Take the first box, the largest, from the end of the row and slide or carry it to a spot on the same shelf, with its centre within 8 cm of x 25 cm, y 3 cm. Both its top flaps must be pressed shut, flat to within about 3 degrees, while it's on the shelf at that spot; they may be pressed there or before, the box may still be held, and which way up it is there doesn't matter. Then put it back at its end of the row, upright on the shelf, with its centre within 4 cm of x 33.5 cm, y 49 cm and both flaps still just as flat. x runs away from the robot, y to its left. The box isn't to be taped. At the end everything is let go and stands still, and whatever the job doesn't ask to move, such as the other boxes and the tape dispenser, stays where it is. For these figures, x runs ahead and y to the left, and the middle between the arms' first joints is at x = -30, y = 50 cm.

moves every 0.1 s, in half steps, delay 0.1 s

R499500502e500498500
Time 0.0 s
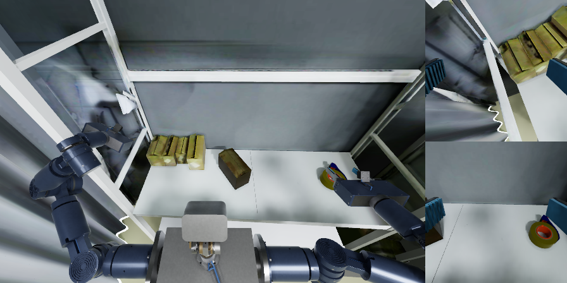C546 R618643347501538592600501499092e661658248 L392640398499561579587540470092e344639327

R498500506e496492498 L498494499
R495500511496498498500e494484500 L498494499
R493500517493498497500e489476500 L498496499
R491500522493498497500e486468503
R488500530492496494500e483462504
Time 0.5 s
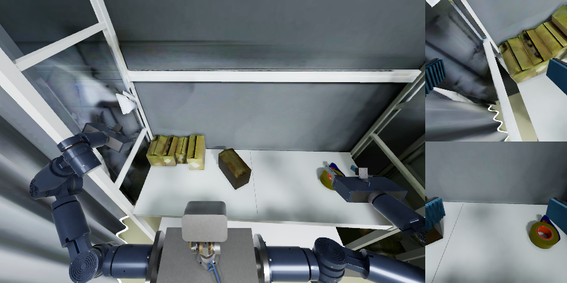C546 R617642350500541591600500500092e659654248 L392640398499562579587540470092e344639327

R485498537492496494500e479454509
R479500545490494494500e476448516
R474502552489492491500e473442523
R466504560489492491500e470438531
R458508565489490491500e465434542
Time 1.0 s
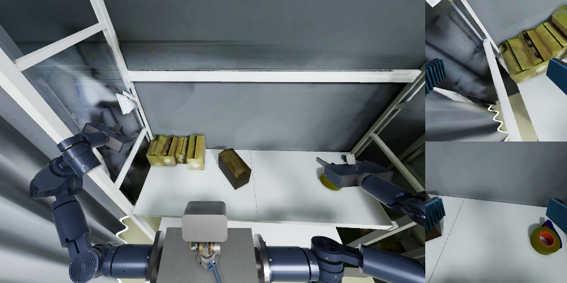C546 R612641362498548588600494506092e654642252 L392640398499561579587540470092e344639327

R450514572488488488500e463434552
R441522579488484488500e460434564
R429530583488482488500e460440576
R419540585488480488500e457446588
R408550585485478489500e456454596
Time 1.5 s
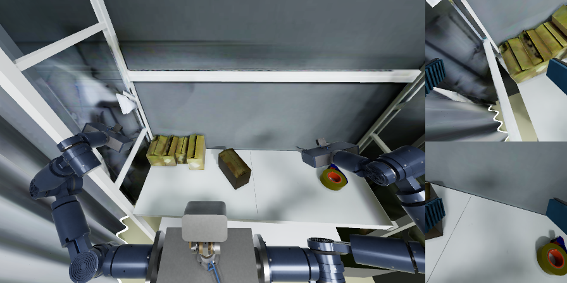C546 R597645382492556582597485521092e644626268 L392640398499561579587540470092e344639327

R399560581486476492500e453462602
R392572576485474494500e455474607
R386580570485472494500e454486611
R381588561486472496500e456498612
R379592551487472501500e457508608
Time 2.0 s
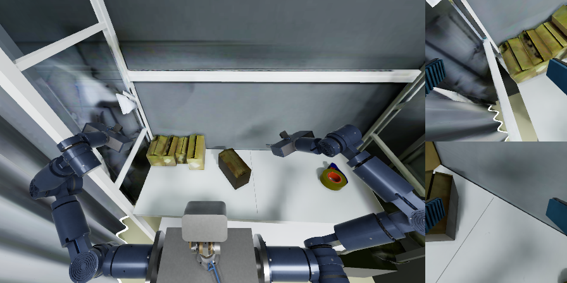C546 R570661403478566572588482544092e632619295 L392640398499561579587540470092e344639327

R380592539486474503500e458518602
R384590528487476505500e460526596
R391586517488476508500e464532587
R398580510488480508500e466534577
R412570504488484508500e470534568
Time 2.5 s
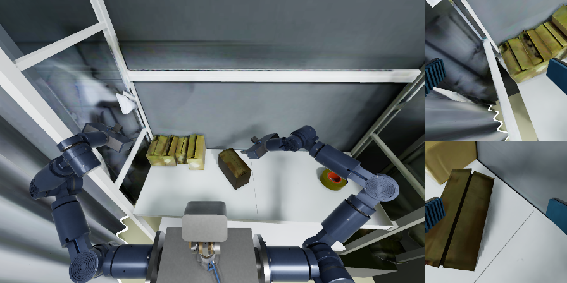C546 R540683412460571557576491564092e623624319 L392640398499561579587540470092e344639327

R425560499491484507500e475532555
R439548496492488508500e480528542
R455536494493492506500e485522531
R473522493495496502500e490512518
R489508495e495504507
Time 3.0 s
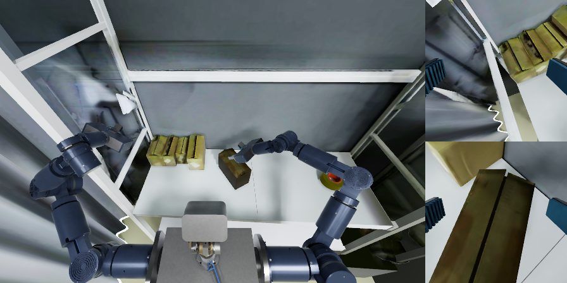C546 R525694413450572548569499572092e617631331 L392640398499561579587540470092e344639327

R495504496
R497504497
R497502497
R497502497
R497504497
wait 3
R500508496500500500460
R499514493502498501460
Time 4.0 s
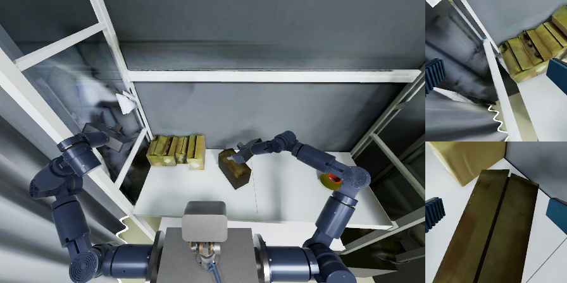C546 R524695412450572547569500573083e617632332 L392640398499561579587540470092e344639327

R499516493502498501461
R500510496500500500480
R499512497500500500492
R499516497
R500518496
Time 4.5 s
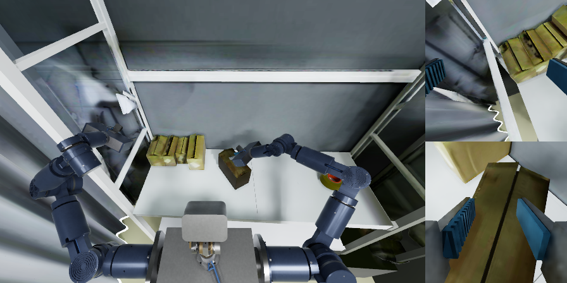C546 R523699410449572547567499574037e617632332 L392640398499561579587540470092e344639327

R501512498
R500512500
R500516500
R501520498
R500512500
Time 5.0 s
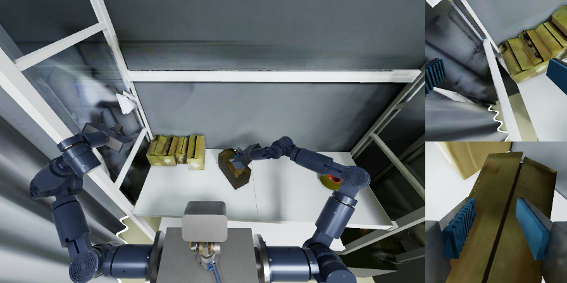C546 R523703410449572547567499574037e617633333 L392640398499561579587540470092e344639327

R500508500
R500508500
R500508500
R500510500
R500510500
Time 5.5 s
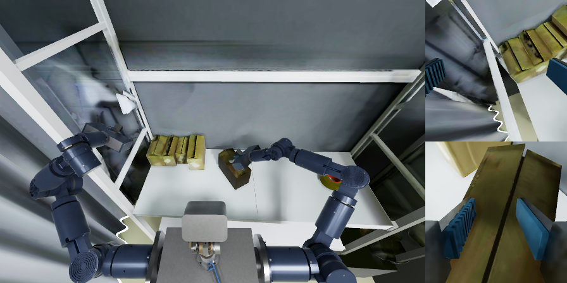C546 R523705410449572547567499574037e617633333 L392640398499561579587540470092e344639327

R500508500
R500506500
R502506501
R500506500
R500506500
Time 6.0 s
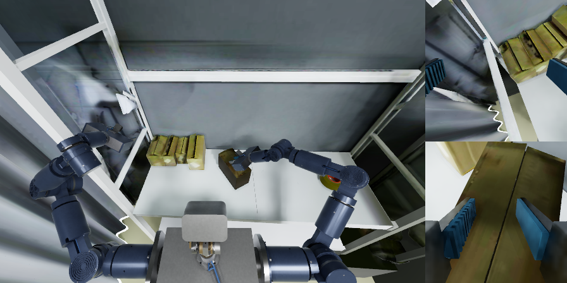C546 R523707410449572547567499574037e617634334 L392640398499561579587540470092e344639327

R500506500
R500508500
R500508500
R502506501
R500506500
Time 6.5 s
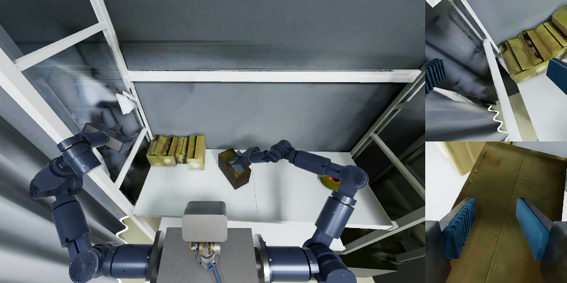C546 R522708410449571548568500574037e617634334 L392640398499561579587540470092e344639327

R500508500
R502508501
R500500500
R500500500
R502502501
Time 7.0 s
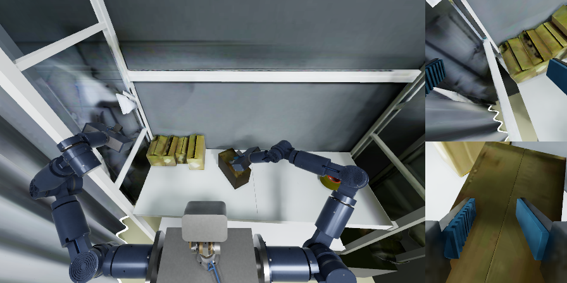C546 R523708411448571548568500573037e618634334 L392640398499561579587540470092e344639327

R501498498
hold
hold
R500490500
R500478500
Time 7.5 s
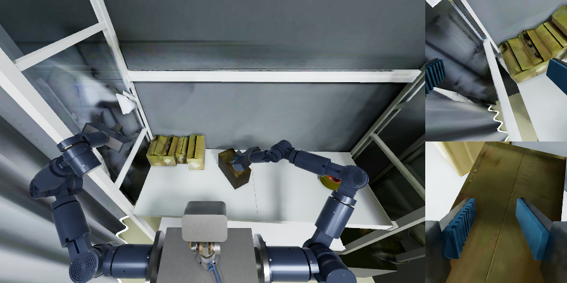C546 R523708410449571548568500573036e617634334 L392640398499561579587540470092e344639327

R490470492
R480462490
R488476493
R496494498
hold
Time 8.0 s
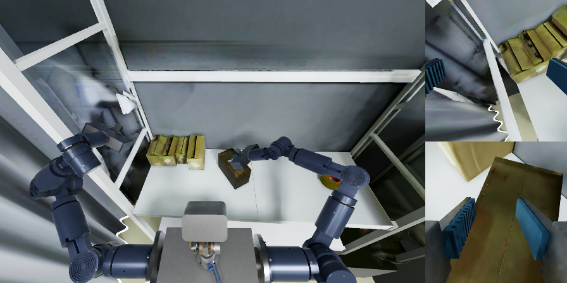C546 R520702409449572547568499574036e615631332 L392640398499561579587540470092e344639327

hold
R489500500496508505463
R477500499492514510463
R471498497492514508481
R473500497492514508500
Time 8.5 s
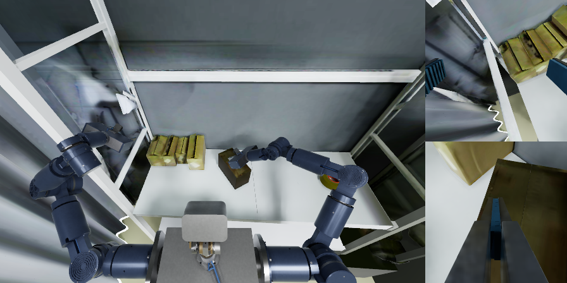C546 R517702408449572548572506569000e613630332 L392640398499561579587540470092e344639327

R473502497492514510500
R473502497490514509500
R473504497491514507500
R473508497492514508500
R472508499492514508500
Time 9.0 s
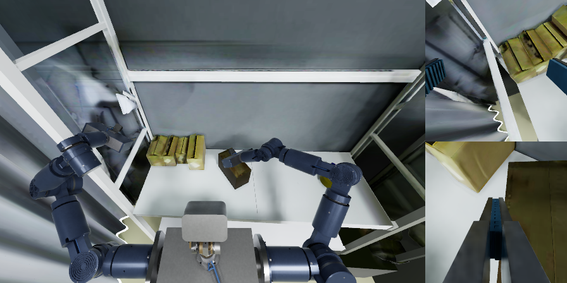C546 R510703408450572549580517557000e604627331 L392640398499561579587540470092e344639327

R477514499490514509500
R484522498490516509500
R487522499492514508500
R494522500496506505500
R501526503
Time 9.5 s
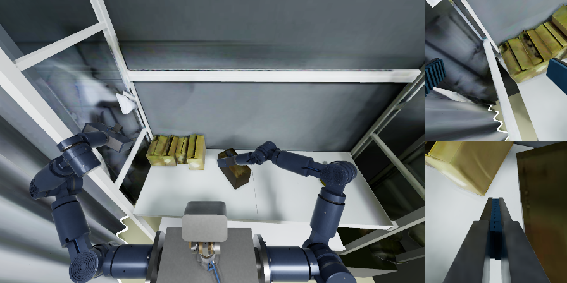C546 R506707408451572549585527545000e597626332 L392640398499561579587540470092e344639327

R506528502
R506530502
R503524503
R511510509500504500500
R521502513500506500500
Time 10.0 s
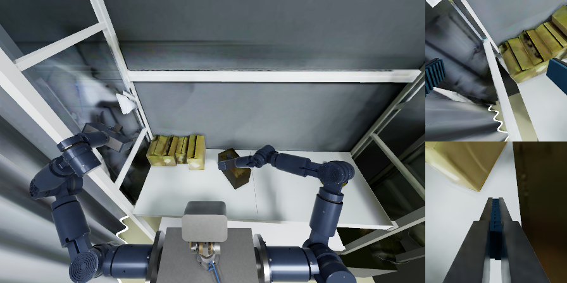C546 R507714408451572549585528544000e597628334 L392640398499561579587540470092e344639327

R524500514500506500500
R524500516500506500500
R524500516502506501500
R524500516502506501500
R524500516500506500500
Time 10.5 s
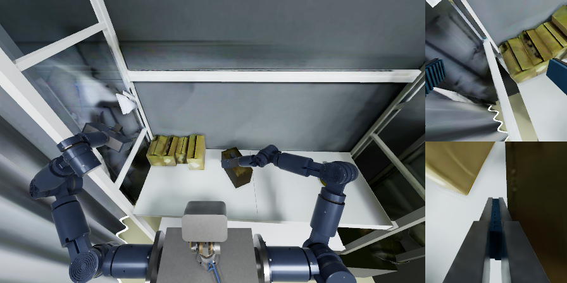C546 R513714412454572552587528540000e599628333 L392640398499561579587540470092e344639327

R524498516500506500500
R513498510
R516500509500504500500
R521500511500506500500
R524500514500508500500
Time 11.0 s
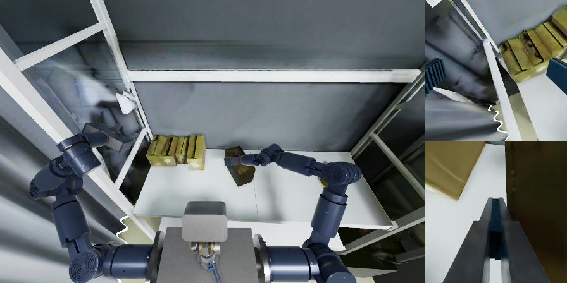C546 R518714415456572554589528536000e600628333 L392640398499561579587540470092e344639327

R524500514500508500500
R526500515501506498500
R526498515500506500500
R525498513500508500500
R525500513500508500500
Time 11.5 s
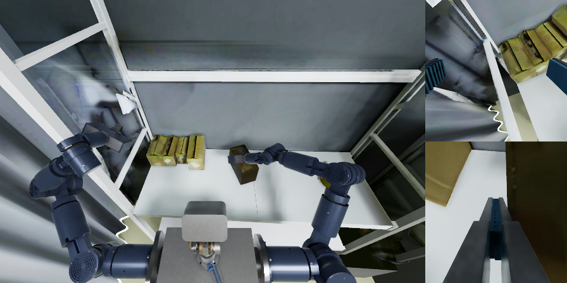C546 R524714419460572557591528530000e601627332 L392640398499561579587540470092e344639327

R516500509
R516500509500504500500
R522500509500506500500
R526500511500506500500
R526500511500506500500
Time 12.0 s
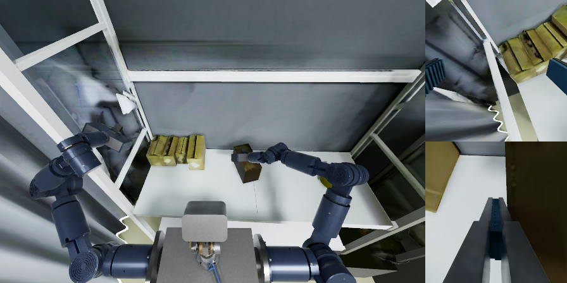C546 R530714422463572559593527525000e602626331 L392640398499561579587540470092e344639327

R528500512500506500500
R528498512500506500500
R526498511500508500500
R526500511500508500500
R517500507
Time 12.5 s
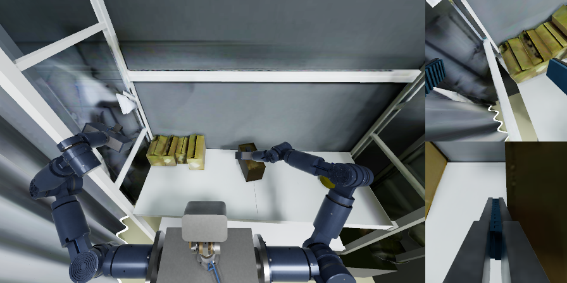C546 R537714425467572561594527519000e604626330 L392640398499561579587540470092e344639327

R515500506500504500500
R523500507500506500500
R527500509500506500500
R527500509500506500500
R529500508500506500500
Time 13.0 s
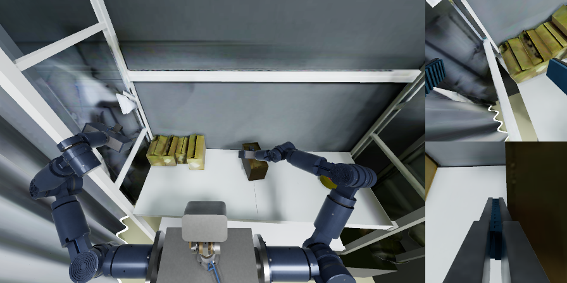C546 R543714426470572562595527514000e605625330 L392640398499561579587540470092e344639327

R529498508500506500500
R527498509500506500500
R527500509502508501500
R517500505
R516500502501504498500
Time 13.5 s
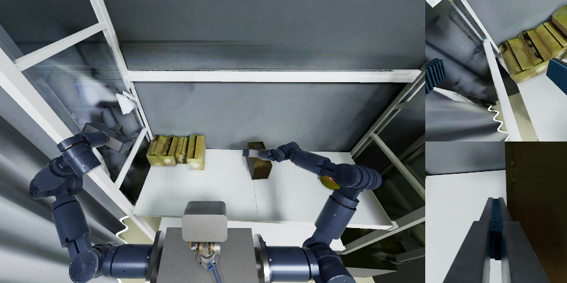C546 R550714429474572564596528508000e607624329 L392640398499561579587540470092e344639327

R524500506500504500500
R528500505500506500500
R528500505500506500500
R527498507500506500500
R528500505500506500500
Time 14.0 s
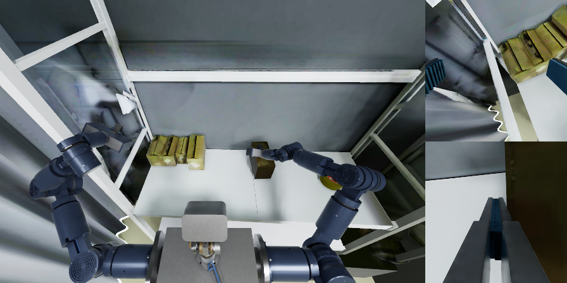C546 R556714430477572566596527504000e608624328 L392640398499561579587540470092e344639327

R528500505500506500500
R528498505500508500500
R518500503
R516500502500504500500
R524500504500504500500
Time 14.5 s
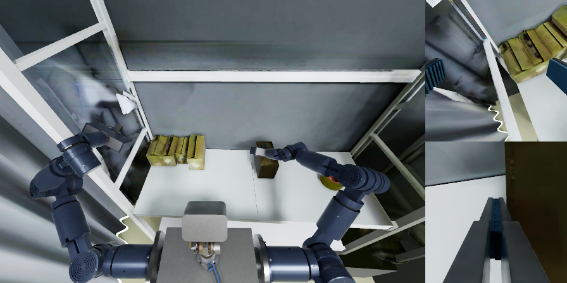C546 R563714431481572567596527499000e609623327 L392640398499561579587540470092e344639327

R529500503500506500500
R530498502500506500500
R527498503500506500500
R529500503500506500500
R529500503500506500500
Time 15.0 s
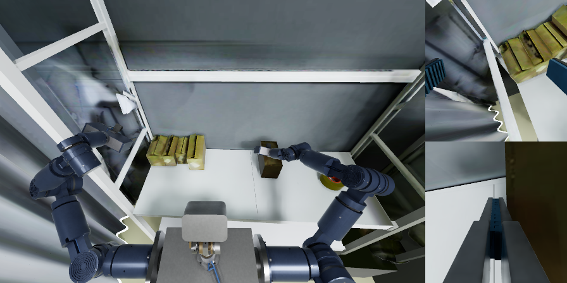C546 R570714432484572568596527494000e610623325 L392640398499561579587540470092e344639327

R527500503500506500500
R517500501
R517500501500504500500
R526498500500506500500
R529498499500506500500
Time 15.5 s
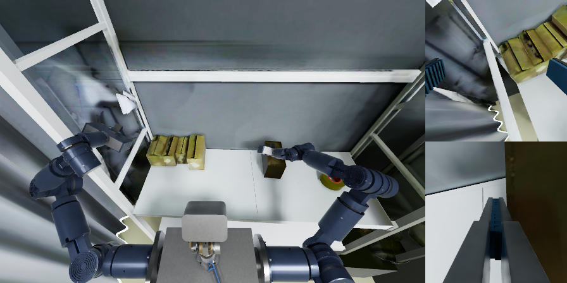C546 R576714432487572568596527489000e612622325 L392640398499561579587540470092e344639327

R528500501500506500500
R528500501502506501500
R529500499502506501500
R529500499500506500500
R528498501500506500500
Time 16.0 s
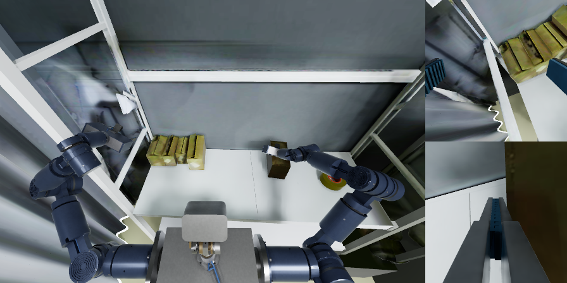C546 R584714432491572569595528484000e614621323 L392640398499561579587540470092e344639327

R517498501
R516470498498496495500
R523442497496488490500
R529442497495482485500
R532456496495478481500
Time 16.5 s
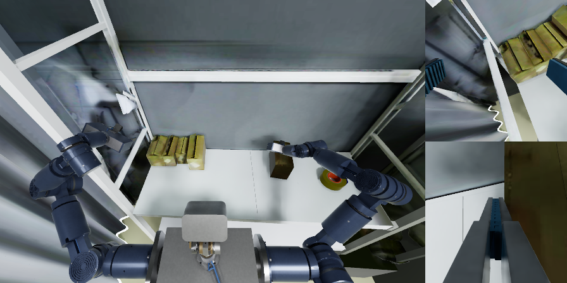C546 R590707431493574567597522487000e618621319 L392640398499561579587540470092e344639327

R536464496495476481500
R539466495495476481500
R542470494495476481500
R544472494495476481500
R525484497496486490500
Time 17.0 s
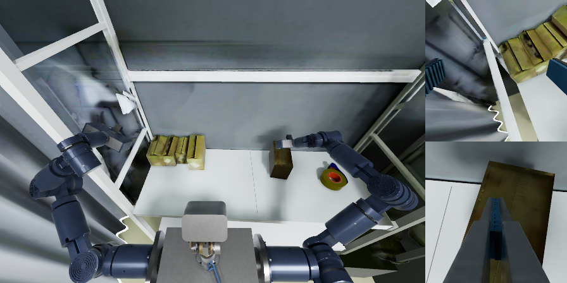C546 R600697430492578562600502509000e627624317 L392640398499561579587540470092e344639327

R507496499
hold
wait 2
Re498500499
R500500500501496498500e502502501
R502502501500492496500e506506502
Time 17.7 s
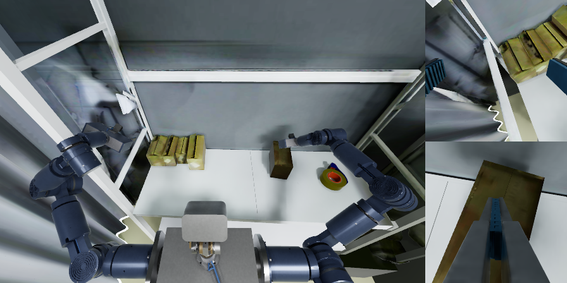C546 R603696430492579560599500514000e630625317 L392640398499561579587540470092e344639327

R502504501500488496500e509510504
R504506500500482494500e514512504
R507506499499478491500e518516503
R507506499499476491500e519518506
R509508499499474491500e522520505
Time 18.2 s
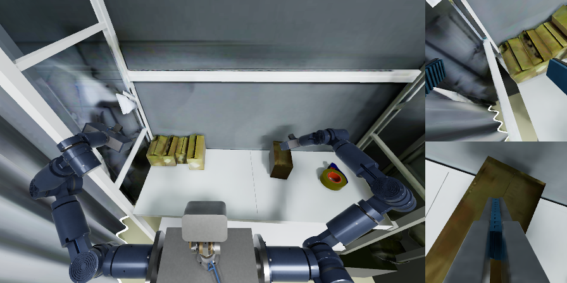C546 R604697430488580559595493529000e633628317 L392640398499561579587540470092e344639327

R512508498501472492500e524522504
R512508498502470490500e527524503
R514508497502468490500e527526503
R517510496504466491500e527528503
R517510496504466491500e528530501
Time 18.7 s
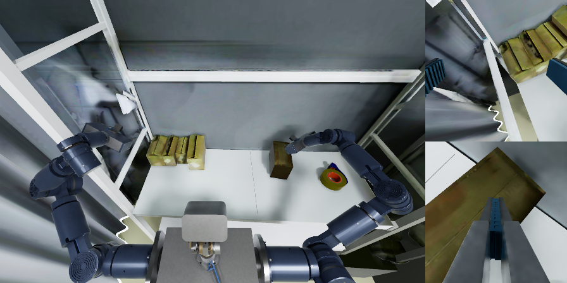C546 R607699429480581555582483555000e639634318 L392640398499561579587540470092e344639327

R519508495506466490500e528530501
R520510493508466490500e529530499
R522510494508466490500e527530498
R522510494508466490500e524532499
R523510492509468493500e525532497
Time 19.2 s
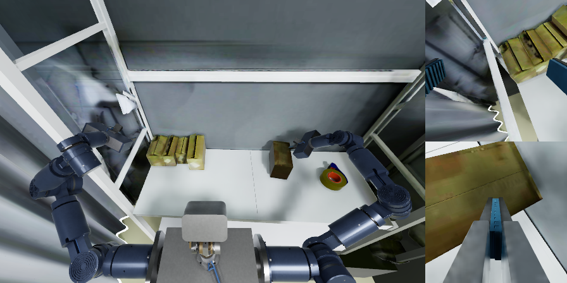C546 R612701428470580552558471576000e646642318 L392640398499561579587540470092e344639327

R525508491509470493500e524530495
R525508491512472492500e522528494
R523508492511472494500e520526493
R523506492511474494500e517524496
R521506491510478496500e516522494
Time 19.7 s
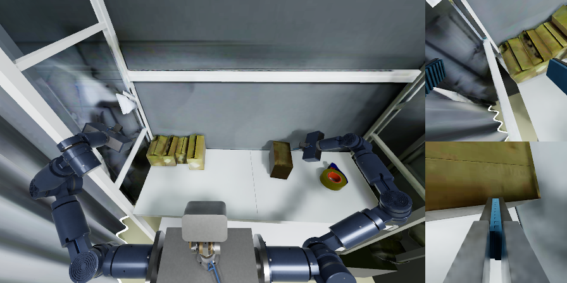C546 R618703425462577550532460586000e652649317 L392640398499561579587540470092e344639327

R518506492509482495500e513520495
R516504494509484495500e510518496
R513504495508488497500e509514495
R510504498505492498500e505510498
R507502499503494499500e502506501
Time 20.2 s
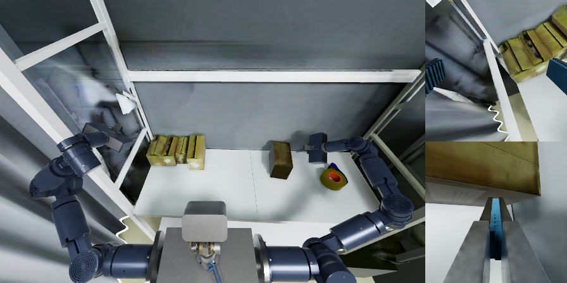C546 R622705424457575550518452586000e655654316 L392640398499561579587540470092e344639327

R503500499e500502500
hold
hold
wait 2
R498512499500500500540
R498524499500500500540
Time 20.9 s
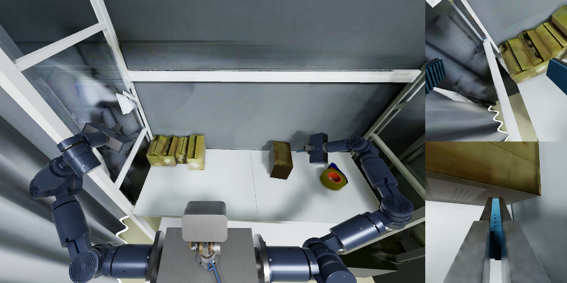C546 R623705424456575550516452586007e656654316 L392640398499561579587540470092e344639327

R499528497500500500540
R499528497500500500540
R498518499501500498540
R498518499501500498522
R499524497500500500506
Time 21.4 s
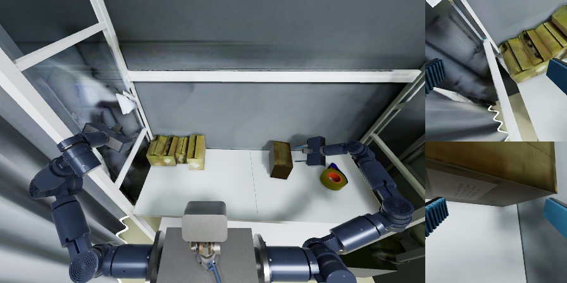C546 R622711423457575550516452586088e657657315 L392640398499561579587540470092e344639327

R499528497
R498528499
R500518500
R499518497
R496524498
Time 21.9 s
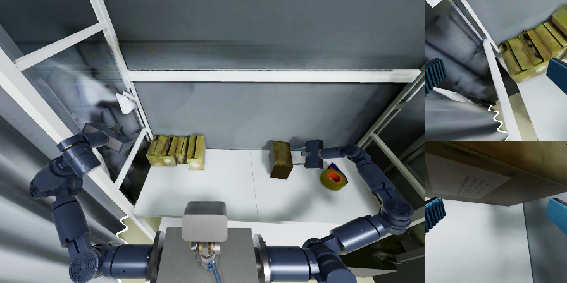C546 R622717423457575550516452586091e658659314 L392640398499561579587540470092e344639327

R496528498
R496530498
R498518499
R493516501
R486520503
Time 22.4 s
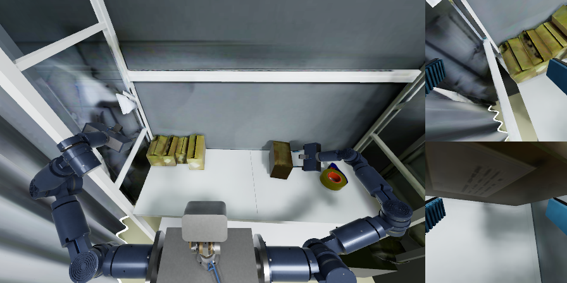C546 R621723423457575550516452586091e659662314 L392640398499561579587540470092e344639327

R482522501
R484518502
R481510503
R474502504
R472500506
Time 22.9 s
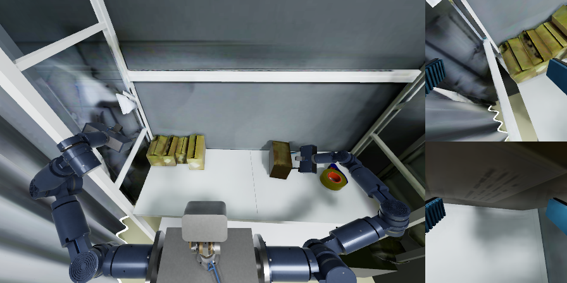C546 R617727423457575550517452586091e659663315 L392640398499561579587540470092e344639327

R472500506500498500500
R472502506
R472502506
R472500506
R474500504
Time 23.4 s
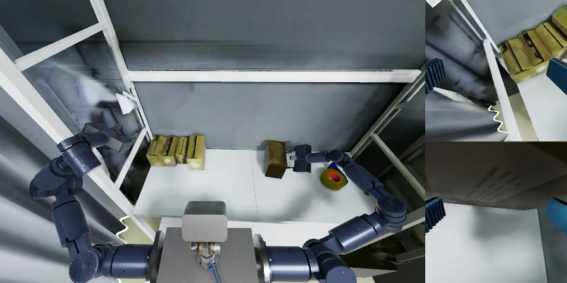C546 R609728425456575550516452586091e657661318 L392640398499561579587540470092e344639327

R474500504500498500500
R472500506
R472500506
R472500506
R472500506500498500500
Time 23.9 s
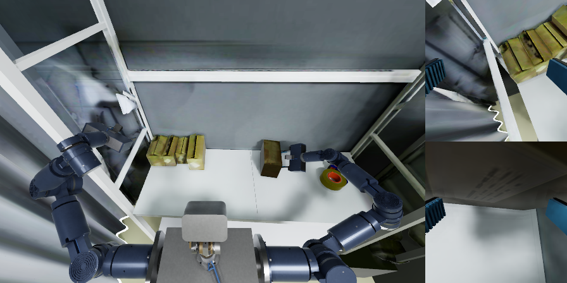C546 R602727426456575550515452586091e654659321 L392640398499561579587540470092e344639327

R472500506
R472500506
R472500504
R472500504501498498500
R472500506
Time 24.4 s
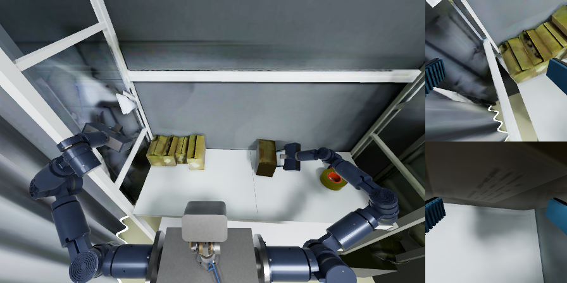C546 R595727427456575549514452586091e651657324 L392640398499561579587540470092e344639327

R472500506
R472500506
R472500506500498500500
R471500503
R471500503
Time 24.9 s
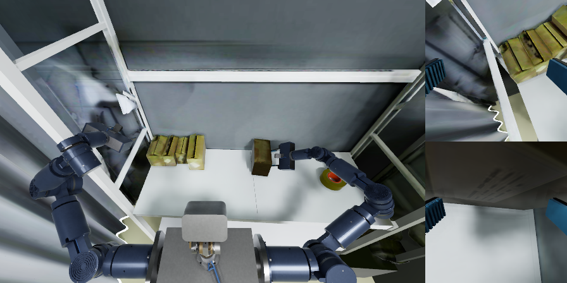C546 R588727429455575549513452587091e648655327 L392640398499561579587540470092e344639327

R474500504
R474500504500498500500
R472500506
R470502505
R471502503
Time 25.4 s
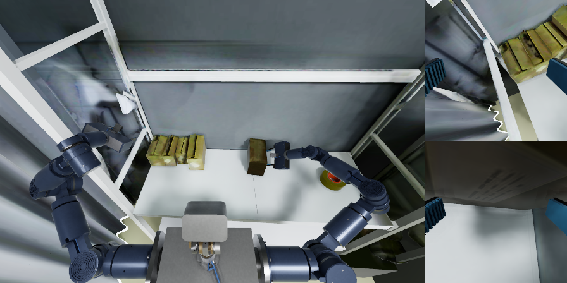C546 R580727430455575548512452587091e644654330 L392640398499561579587540470092e344639327

R472500504500498500500
R472500506
R472500506
R472500504
R472500504502498501500
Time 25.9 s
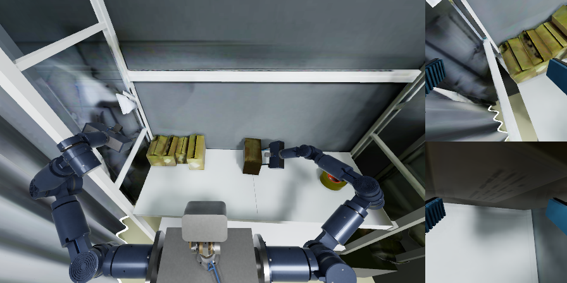C546 R573727431454575548512452587091e640653334 L392640398499561579587540470092e344639327

R472500504
R472500504
R472500506500498500500
R472500506
R471500503
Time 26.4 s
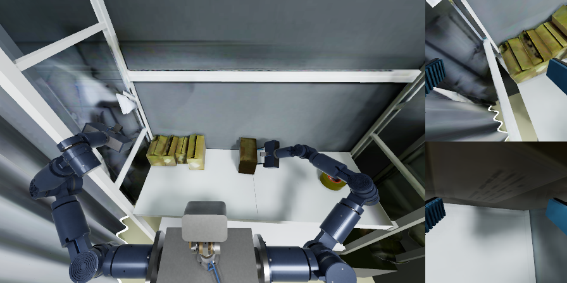C546 R566727432453575548511451587091e636652336 L392640398499561579587540470092e344639327

R471500503
R472500504500498500500
R472500504
R472502504
R472500504500498500500
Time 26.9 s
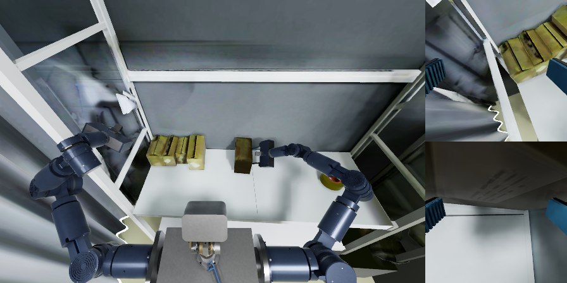C546 R558727433453575547510451587091e631651339 L392640398499561579587540470092e344639327

R471500503
R471500503
R472500504500498500500
R472500504
R473502502
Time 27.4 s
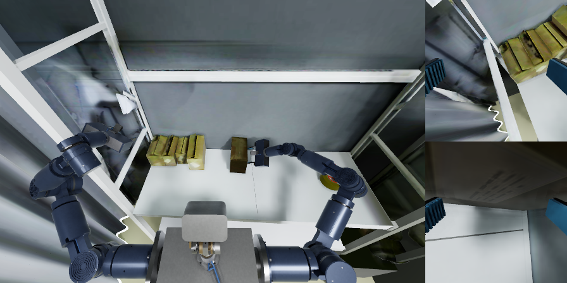C546 R551727434452574547509451587091e626651342 L392640398499561579587540470092e344639327

R472502504500498500500
R471500503
R471500503
R471500503501498498500
R471500503
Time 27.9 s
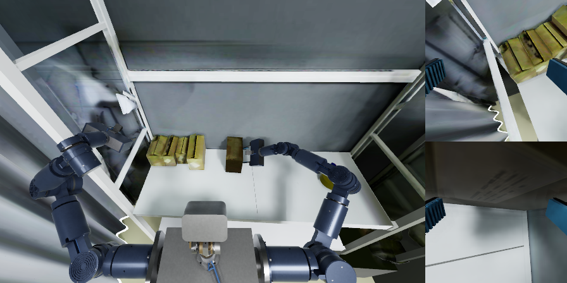C546 R544727435452575546508451587091e620650344 L392640398499561579587540470092e344639327

R471500503
R471502503500498500500
R473500502
R473500502
R471500501500498500500
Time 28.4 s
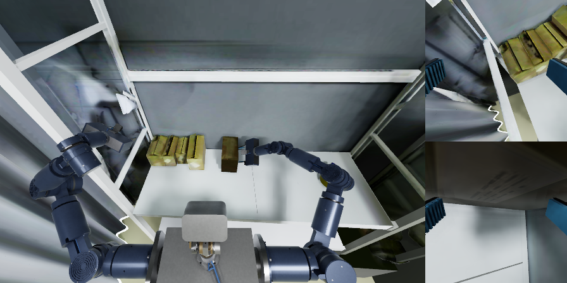C546 R536727436452575546507451587091e614650347 L392640398499561579587540470092e344639327

R471500503
R471500503
R471502501
R471502501500498500500
R471500503
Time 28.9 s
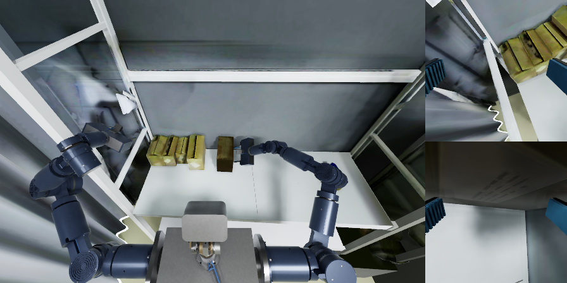C546 R529727437451575545506451587091e608650348 L392640398499561579587540470092e344639327

R472500504e468494504
R473500502500498500500e469494502
R473498502
R471500501
R471500501500498500500
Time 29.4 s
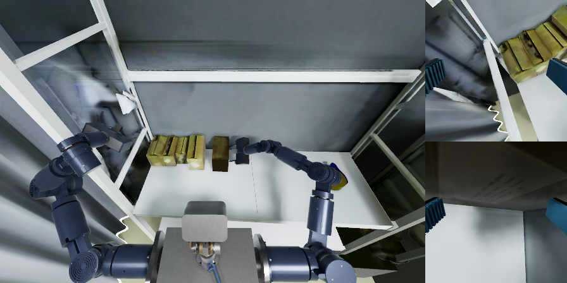C546 R521726438450574545505451587091e602650349 L392640398499561579587540470092e344639327

R471500501
R471502503
R471502503500498500500
R471500501
R502466494
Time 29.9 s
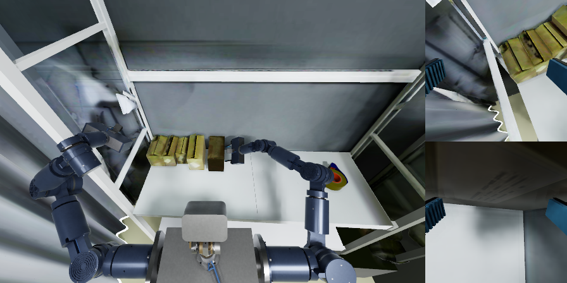C546 R514727439450574544504451587091e596651350 L392640398499561579587540470092e344639327

R533430488
R540410488
R533410483
R526408480
R524408480
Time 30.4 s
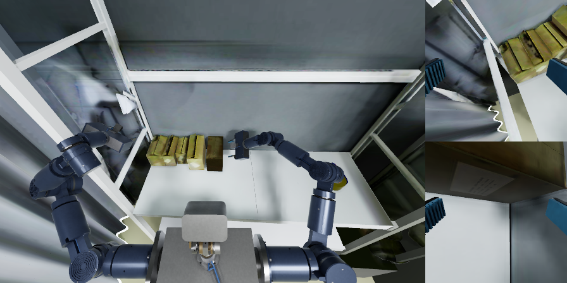C546 R520709434450575544503451587091e600642345 L392640398499561579587540470092e344639327

R522408479
R520406478
R510446487
R503484497
hold
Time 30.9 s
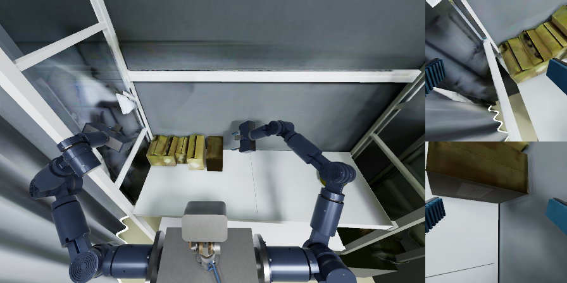C546 R524689430449574544503451587091e602633338 L392640398499561579587540470092e344639327

hold
hold
hold
hold
hold
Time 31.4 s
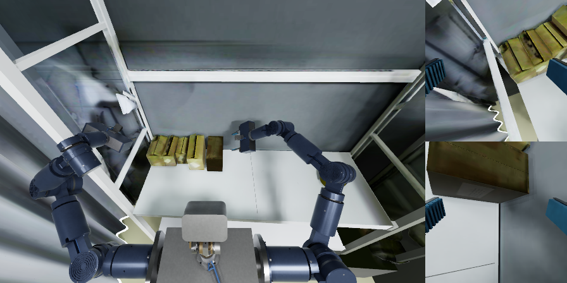C546 R524689430449574544503451587091e602633338 L392640398499561579587540470092e344639327

hold
hold
hold
hold
hold
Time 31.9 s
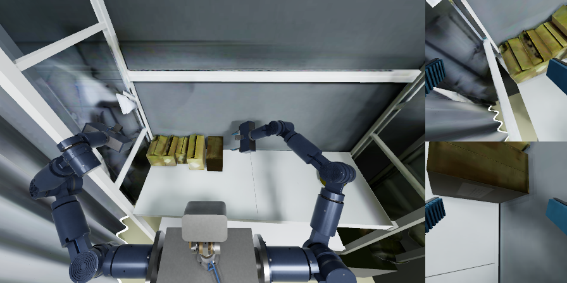C546 R524689430449574544503451587091e602633338 L392640398499561579587540470092e344639327

hold
hold
hold
hold
hold
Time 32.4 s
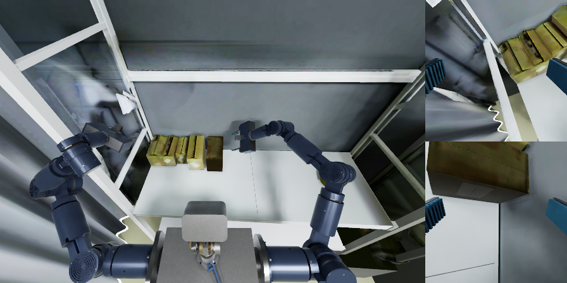C546 R524689430449574544503451587091e602633338 L392640398499561579587540470092e344639327

done
